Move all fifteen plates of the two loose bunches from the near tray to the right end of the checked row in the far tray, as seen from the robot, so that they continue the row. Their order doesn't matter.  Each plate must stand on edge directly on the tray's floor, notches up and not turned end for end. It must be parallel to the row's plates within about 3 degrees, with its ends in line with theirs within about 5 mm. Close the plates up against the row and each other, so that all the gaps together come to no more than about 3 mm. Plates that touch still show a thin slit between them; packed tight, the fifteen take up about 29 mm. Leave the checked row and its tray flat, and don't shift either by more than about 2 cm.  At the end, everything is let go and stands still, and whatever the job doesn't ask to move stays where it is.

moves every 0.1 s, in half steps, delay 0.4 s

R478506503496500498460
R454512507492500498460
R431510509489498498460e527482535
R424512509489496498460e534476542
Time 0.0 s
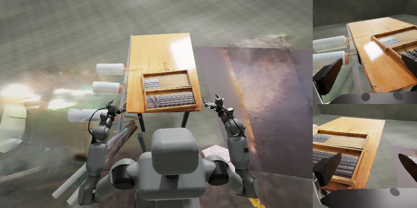C559 R590756425472525593595497530101e621771271 L425759417522529593597501476100e400768261

R431512506491496494468
R432514508489496495481
R426510510489498498494e552446561
R426514510488498494500e551440570
R422516507488496494500
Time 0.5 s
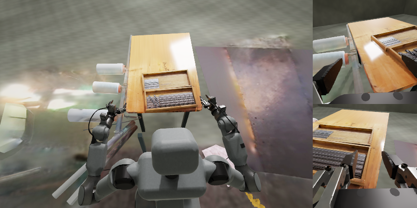C559 R579760427473534590596497529041e625768278 L425759417522529593597501476100e400768261

R421516509488496496500
R424514509488496496500e516458586
R428514511488496494500e511456590
R430512515488498494500
R426514512488498496500
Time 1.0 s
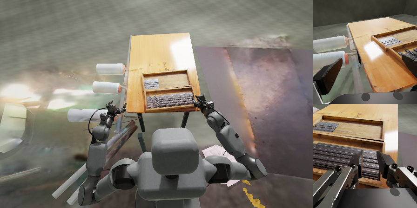C559 R562764429474544586595498530028e632760294 L425759417522529593597501476100e400768261

R425514511488496496500e477476586
R428514511489498495500e474474586
R430512515489498495500
R426516512488498496500
R430516515488498496500
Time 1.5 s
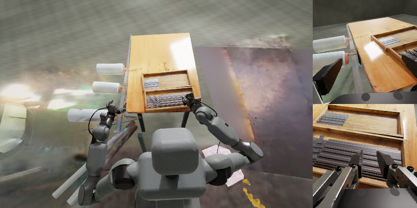C559 R543769431475555579595499531028e631753315 L425759417522529593597501476100e400768261

R429516513489498495500e452480572
R433516515489500495500
R429518513488498496500
R430520512488498496500e444478560
R434520514489500495500e446470559
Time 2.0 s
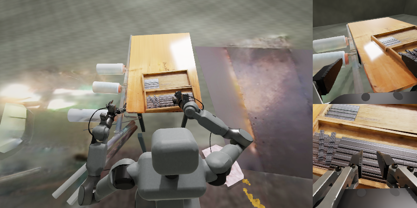C559 R526774434476565572595499533028e620750335 L425759417522529593597501476100e400768261

R437520514489500495500
R440520512489500495500
R462514509492500496500e469466536
R470512509493500497500e483456531
R476510512496500498500
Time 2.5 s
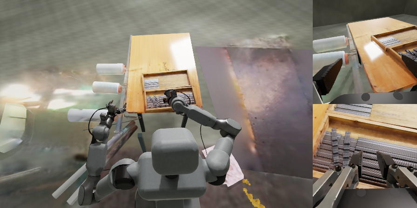C559 R508779437478573565594499533028e607745350 L425759417522529593597501476100e400768261

R473514507496500498500
R478514503494500499500e483466521
R481508504e492452523
R488502508501500497500
R488506504498500497500
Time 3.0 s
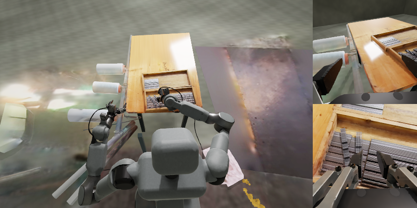C559 R498782439479578560594499534028e598740358 L425759417522529593597501476100e400768261

R484508501e490464517
R486506505497500499500e493452517
R492502506
R495500503
R497500499e498488504
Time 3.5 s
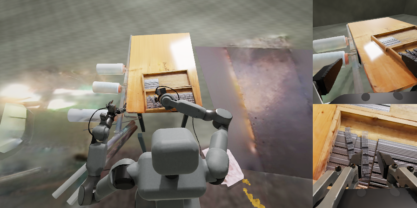C559 R494785439480580557594500534028e594734362 L425759417522529593597501476100e400768261

R497500499e499488503
hold
hold
hold
hold
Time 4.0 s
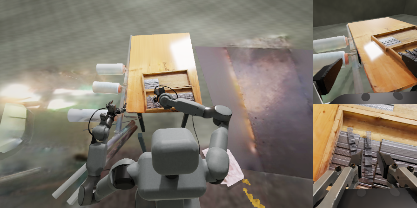C559 R492786439480580556594500534028e593728364 L425759417522529593597501476100e400768261

R498504504
R496510505
R497514507e497476507
R498514504e498468508
R502510506501498497500
R499510506
R498514504
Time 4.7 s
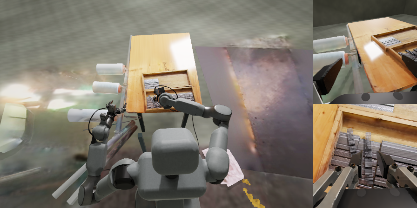C559 R492787440480580556594500534028e593727364 L425759417522529593597501476100e400768261

R498516504e495482506
R497518502e495478506
R501512504
R501512502
R500512500
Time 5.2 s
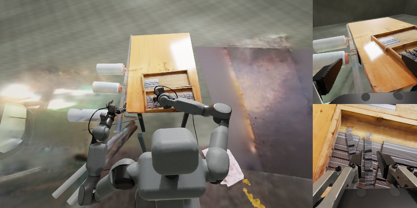C559 R491789441480580556594500534028e592723365 L425759417522529593597501476100e400768261

R501516497e499488503
R501518497e499486503
R500508500
R498506501
R498510501
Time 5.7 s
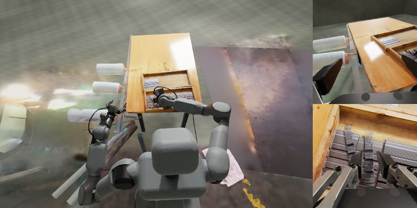C559 R491793442480580556594500534028e591721366 L425759417522529593597501476100e400768261

R500512500
R501516497e498490501
R499516496e498488501
R502518496
R500500500500500500500
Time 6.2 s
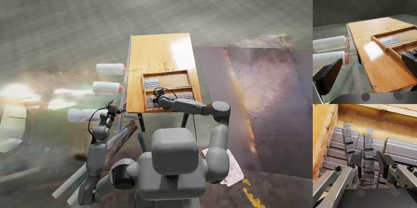C559 R491795442480580556594500534028e591719367 L425759417522529593597501476100e400768261

R500500500
hold
hold
R502504499
R502506499
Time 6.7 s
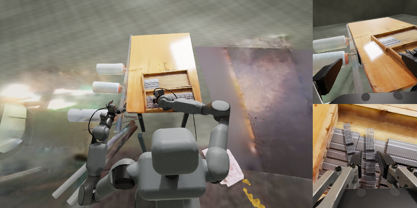C559 R490795443479580557594500534028e590718367 L425759417522529593597501476100e400768261

R500506500500500500480
R502504499500500500480
R501504497500500500487
R501504497
R501504497
R501504497
R501504497500500500504
R502504499
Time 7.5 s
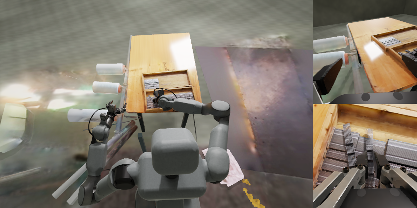C559 R490795443479579557594500534014e590718367 L425759417522529593597501476100e400768261

R502504499
R502504499
R502504499
R502504499
R502504499
R502504499
R502492499
R502482499
R502460506
R501440516500502500500
R504444548503506501500
R508462572503508501500
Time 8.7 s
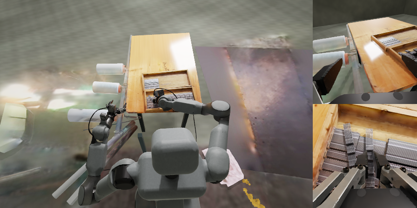C559 R491795443479580557594500534013e590718367 L425759417522529593597501476100e400768261

R511478568502508499500
R513482571503510501500
R511486575503510501500
R513488571503510501500
R513488571501510502500
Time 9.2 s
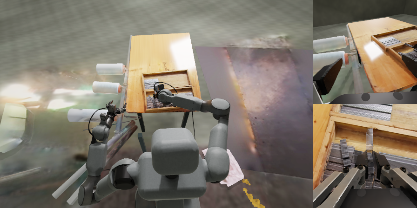C559 R492788451482580557595500531013e588714368 L425759417522529593597501476100e400768261

R514488576500510500500e454482510
R514488573502510499500e452482509
R518488575503512498500
R517494571502510499500
R514494563502508499500
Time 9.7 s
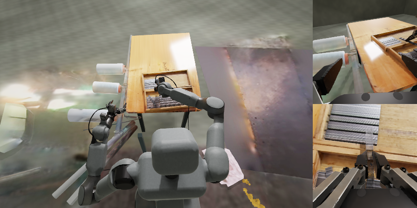C559 R495788467486580558597500523013e580714370 L425759417522529593597501476100e400768261

R514498544502508499500
R509500535500506500500
R506504530500504500500
R508502529
R506502523500504500500
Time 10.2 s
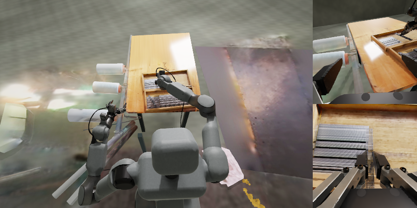C559 R498787483491580560599499516013e568713372 L425759417522529593597501476100e400768261

R505500518
R503500518e476490500
R504500517502502499500e476490500
R506492520
R501488519503504501500
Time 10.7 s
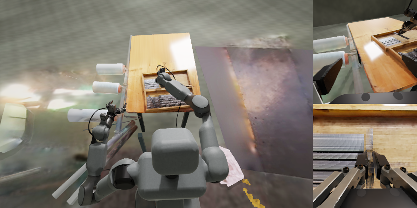C559 R500788489493580560599499513013e560714372 L425759417522529593597501476100e400768261

R500494510
R492502498
R492496498
R491494501
R493494500
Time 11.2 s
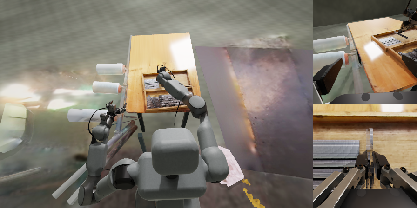C559 R501789493495579561599498511013e556715371 L425759417522529593597501476100e400768261

R494496499e498486501
R494496502e498484501
R494496502e498484501
R499488506
R496486505
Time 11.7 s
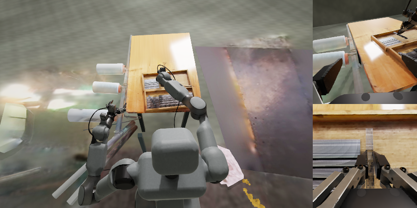C559 R501789493494579561599499510013e556718371 L425759417522529593597501476100e400768261

R494490502
R493496500e498488501
R493496500e498486501
R498490504
R493488505
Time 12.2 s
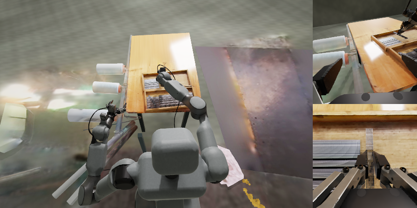C559 R501789493494579561599499510013e556717371 L425759417522529593597501476100e400768261

R492490503
R493496500e498488501
R494496499e498486501
R496496501e498484501
R499488506
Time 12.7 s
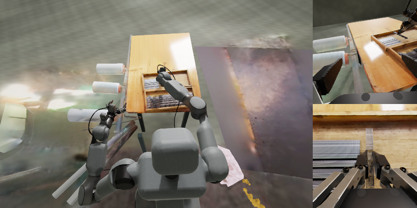C559 R501789493494579561599499510013e556717371 L425759417522529593597501476100e400768261

R493486505
R492490503
R493498500e498490501
R494498499e498486501
R498490504
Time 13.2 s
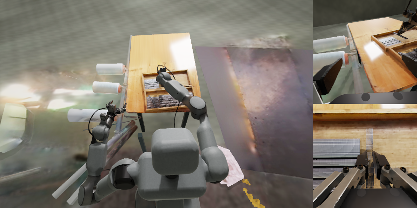C559 R501789493495579561599499510013e556717371 L425759417522529593597501476100e400768261

R493486505
R492490503
R494494502
R493496500e498488501
R496496501e498486501
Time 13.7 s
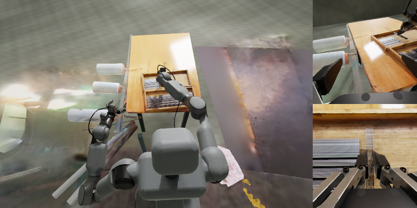C559 R501790493495579561599499510013e556717371 L425759417522529593597501476100e400768261

R496494501e498486501
R496496501e498486501
R499494503
R498490504
R501506497
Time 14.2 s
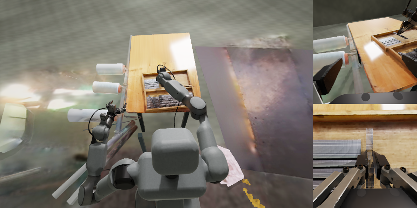C559 R501789492494579561599500510013e556718371 L425759417522529593597501476100e400768261

R503522493500498500500
R507520495
R508516497
R502514496
R501516494e506494501
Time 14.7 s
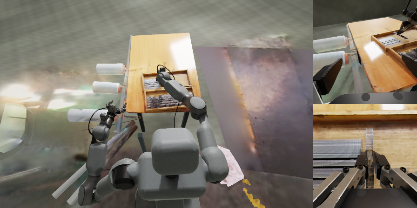C559 R501790492494579561599499511013e556718371 L425759417522529593597501476100e400768261

R502514496e504492502
R506504501
R501504502
R501508502
R503510501
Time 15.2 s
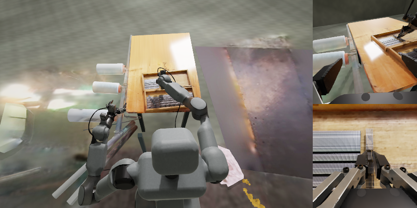C559 R501795490494580560599500511013e558719371 L425759417522529593597501476100e400768261

R501506502
hold
hold
hold
hold
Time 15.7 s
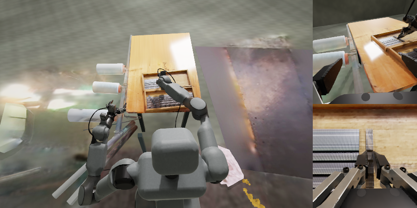C559 R501797491494579561599499511013e558719371 L425759417522529593597501476100e400768261

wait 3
R502502499498500501514
R502502499498500501508
hold
R498504497
R498504497
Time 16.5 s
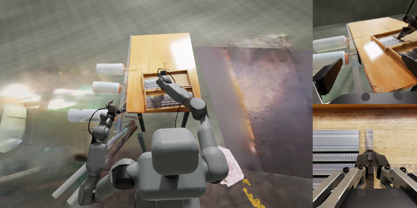C559 R501797491494579561599499511015e558719371 L425759417522529593597501476100e400768261

R498502497
R498492497
R498480497
R495456493
R495434493503498501500
R483440473503490501506
R472464446501484502506
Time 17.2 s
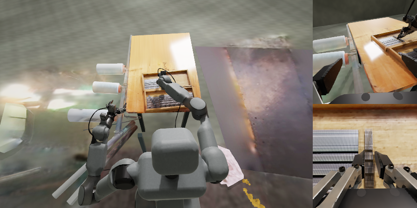C559 R502797490494580560599499511021e559719371 L425759417522529593597501476100e400768261

R468478440501484502500
R465482439501482502500
R464482435501482502500e544470496
R471486437500484500500e538470495
R471488437502482499500
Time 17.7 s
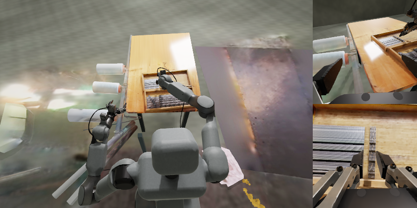C559 R499789483490580559598499517026e569714372 L425759417522529593597501476100e400768261

R470490436502482499500
R473490436502484499500
R471490437501484502500
R475492439501484502500e524476496
R478492447502486499500e517472496
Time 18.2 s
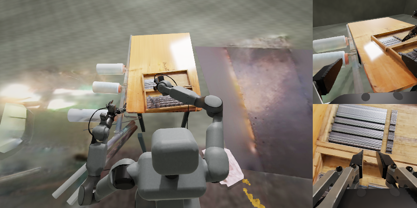C559 R492788466481580557595499532026e579710370 L425759417522529593597501476100e400768261

R485490464502490499500
R488494472501492502500
R491496477501494502500
R490498478503494501500e502478499
R491496484e498474501
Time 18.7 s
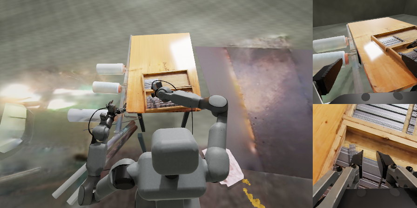C559 R485788451474581553590499544026e585707369 L425759417522529593597501476100e400768261

R496494488502496499500
R492492488
R493494490502496499500
R493494490
R493494490501496502500
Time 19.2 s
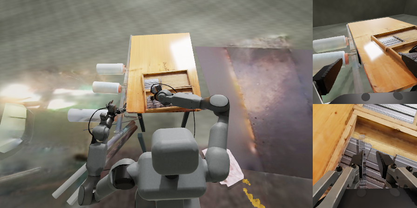C559 R483789445471580552587500548026e586705369 L425759417522529593597501476100e400768261

R495492496e497478499
R502492503e497478499
R503490508
R497490502
R497492502
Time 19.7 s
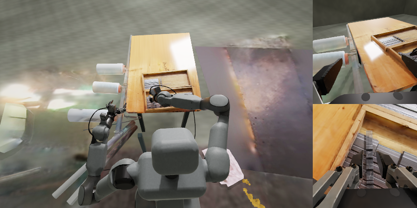C559 R481790441469581551586500551026e586704369 L425759417522529593597501476100e400768261

R497490502
R498490504
R498490504
R498490504
R498490504
R498490504
R498494504
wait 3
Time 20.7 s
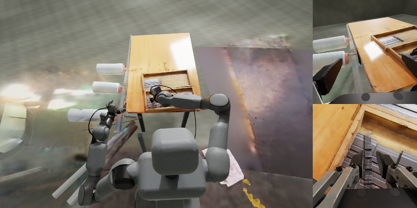C559 R482789441469580551586500551026e586702369 L425759417522529593597501476100e400768261

hold
R498510501
R498520501
R500522500
R502522499
R500518500
R501518497
R502518496
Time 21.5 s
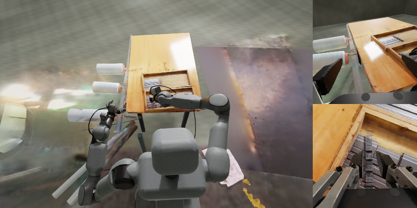C559 R481790442469580552586500552026e585702369 L425759417522529593597501476100e400768261

R502518499
R502520499
R502518499
R502512496
R502508496e494494502
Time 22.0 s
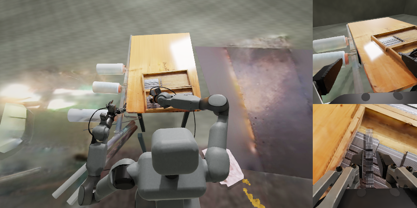C559 R481793442469580552586500551026e585704369 L425759417522529593597501476100e400768261

R502508496499500498481e494494502
R502508496499500498481
R503508498499500498488
R503506498
R503506498
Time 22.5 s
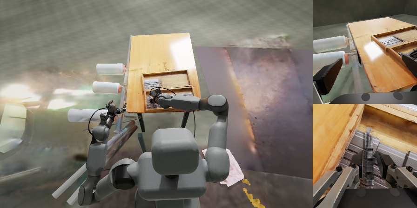C559 R481795442469580552586500551024e584704369 L425759417522529593597501476100e400768261

R505508497
R505508497499500498504
R503506498
R503506498
R505506497
R505506497
R505506497
R505508497
R505508497
R503506498
R503506498
R503506498
R503506498
R503506498
R503494498
R503484498
R505460507500502500500
R508438519501504502500
R519448545503510501500
R529472563503514501500
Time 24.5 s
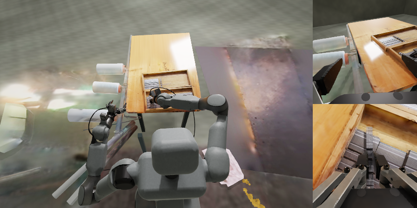C559 R481795442470580551586499551012e584703369 L425759417522529593597501476100e400768261

R532486568501516502500
R529490567501516502500
R529496567501516502500
R532500568500516500500
R520498542500510500500
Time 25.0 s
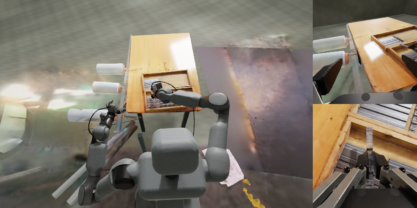C559 R486787450474580553589499545012e584700369 L425759417522529593597501476100e400768261

R518496544501510502500
R523500555499512503500
R532500568501516502500
R522498543501510502500
R518500541500510500500
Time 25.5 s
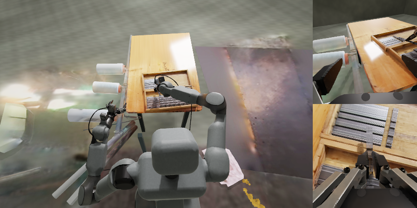C559 R493786464481580557594499534012e580701370 L425759417522529593597501476100e400768261

R525502553500512500500
R529502560501514502500
R526502545501512502500
R519506535500508500500
R512508528498506501500
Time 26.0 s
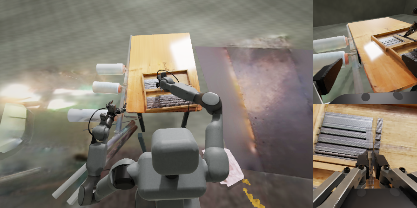C559 R499786477486580558597499525012e574703371 L425759417522529593597501476100e400768261

R514508527500508500500
R514508524500506500500
R509506516
R511506516500504500500
R510504515
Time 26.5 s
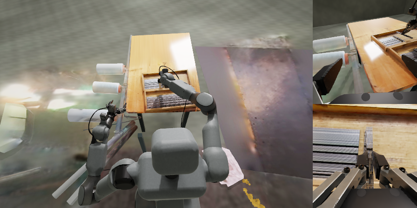C559 R504787487490580559599499517012e568706372 L425759417522529593597501476100e400768261

R506506513500504500500
R509506513
R504506509
R503504505
hold
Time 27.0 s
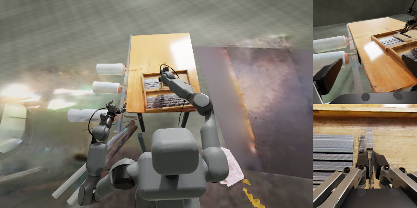C559 R506788491492580559599500514012e564708372 L425759417522529593597501476100e400768261

hold
hold
R501514494
R503524493500502500500
R504520495
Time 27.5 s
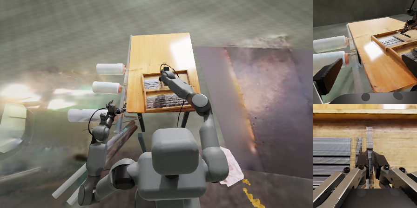C559 R507789492493580559599499513012e562709372 L425759417522529593597501476100e400768261

R504516495
R502514496
R504518495
R507518495
R505512497
R504512499
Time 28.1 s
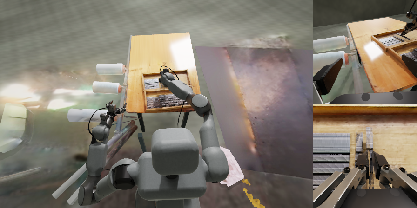C559 R507792491493580559599499512012e562711372 L425759417522529593597501476100e400768261

R504514499
R504514499
R502508499
hold
hold
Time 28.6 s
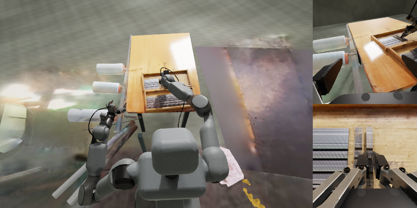C559 R507796490493580559599499512012e563712372 L425759417522529593597501476100e400768261

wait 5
R502502499500500500514
R502502499500500500507
hold
R498504497
R499504498
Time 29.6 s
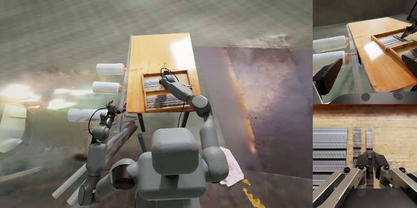C559 R507797490493580560599499512013e563713372 L425759417522529593597501476100e400768261

hold
R501496497
R499488496
R499480498
R498474501
R491476497500502507540
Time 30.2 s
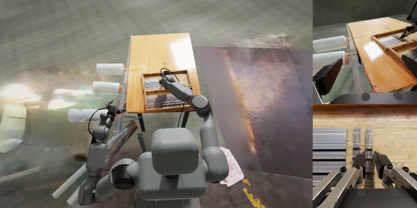C559 R508797490493580560599500512019e563713372 L425759417522529593597501476100e400768261

R486482490501502512540
R488486494501502509535
R487490499500500510516
R481490504501500512506
R490494507500502510500
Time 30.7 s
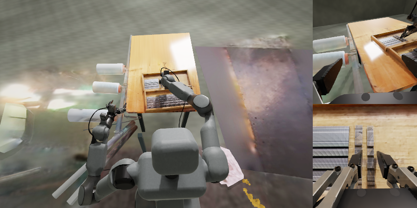C559 R507795488492581559599502511039e565712372 L425759417522529593597501476100e400768261

R492500503500500507500
R496502505
R495506503501502504500
R496502505
hold
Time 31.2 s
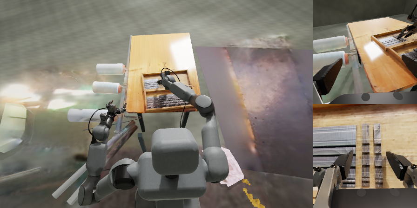C559 R504796487486580558599509511064e567713372 L425759417522529593597501476100e400768261

hold
hold
hold
hold
hold
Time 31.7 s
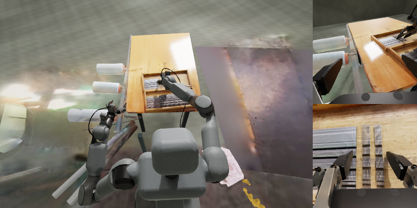C559 R503796488485579559599511510064e567714372 L425759417522529593597501476100e400768261

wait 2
R491502497
R483500497
R475500495
R472500495
R475500495
R481502496
R483500497
R482500495
R479500495
R479500495
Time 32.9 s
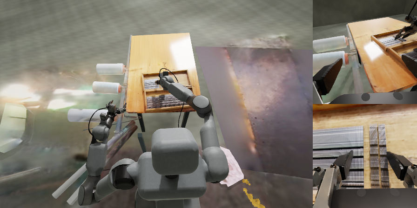C559 R499796488485579559599511510064e564714372 L425759417522529593597501476100e400768261

R486502497
R493502497
R495500496
R495500496
R495502496
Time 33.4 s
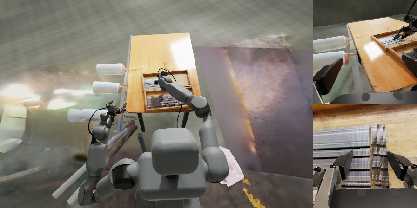C559 R496796488485579559599511510064e562714372 L425759417522529593597501476100e400768261

R495502496
R495500496
R495500496
R503500498
R509500499
R512490499
R514480500
R511462502501500494536
R505444507502500489536
R497432499504498485526
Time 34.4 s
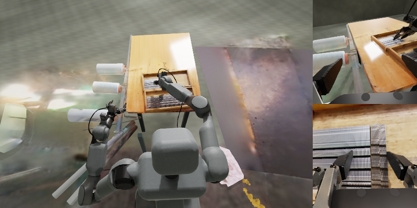C559 R497796487484579559599512511064e562714372 L425759417522529593597501476100e400768261

R496432491505498482508
R497456492503500491500
R493476500
R497488502
R498488504
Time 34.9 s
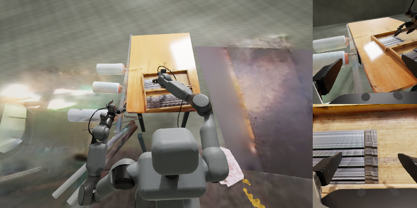C559 R500788486492581559599502510100e563709372 L425759417522529593597501476100e400768261

R498488504
R499488506
R499488506
R498488504
R498488504
R499488506
R498488504
R498488504
R499488506
R499488506
R499488506
R499488506
R499488506
R498490504
R497492502
R498496501
hold
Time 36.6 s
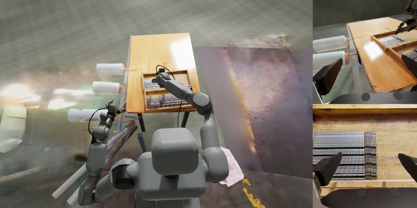C559 R499785485494580559599499510100e563707372 L425759417522529593597501476100e400768261

hold
hold
hold
hold
hold
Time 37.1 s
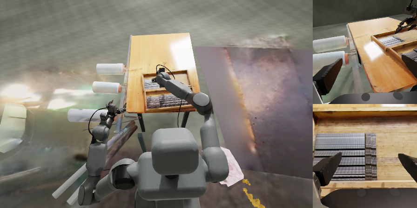C559 R499784485494580559599499510100e563706372 L425759417522529593597501476100e400768261

hold
hold
hold
hold
hold
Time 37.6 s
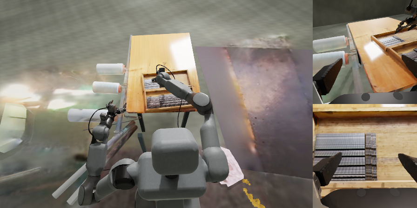C559 R499784485494580559599500510100e563706372 L425759417522529593597501476100e400768261

hold
hold
hold
hold
hold
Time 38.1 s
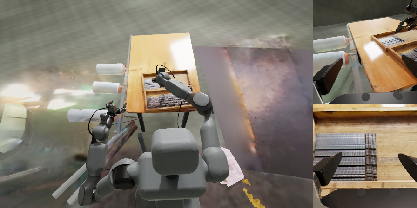C559 R499784485494580559599500510100e563706372 L425759417522529593597501476100e400768261

done
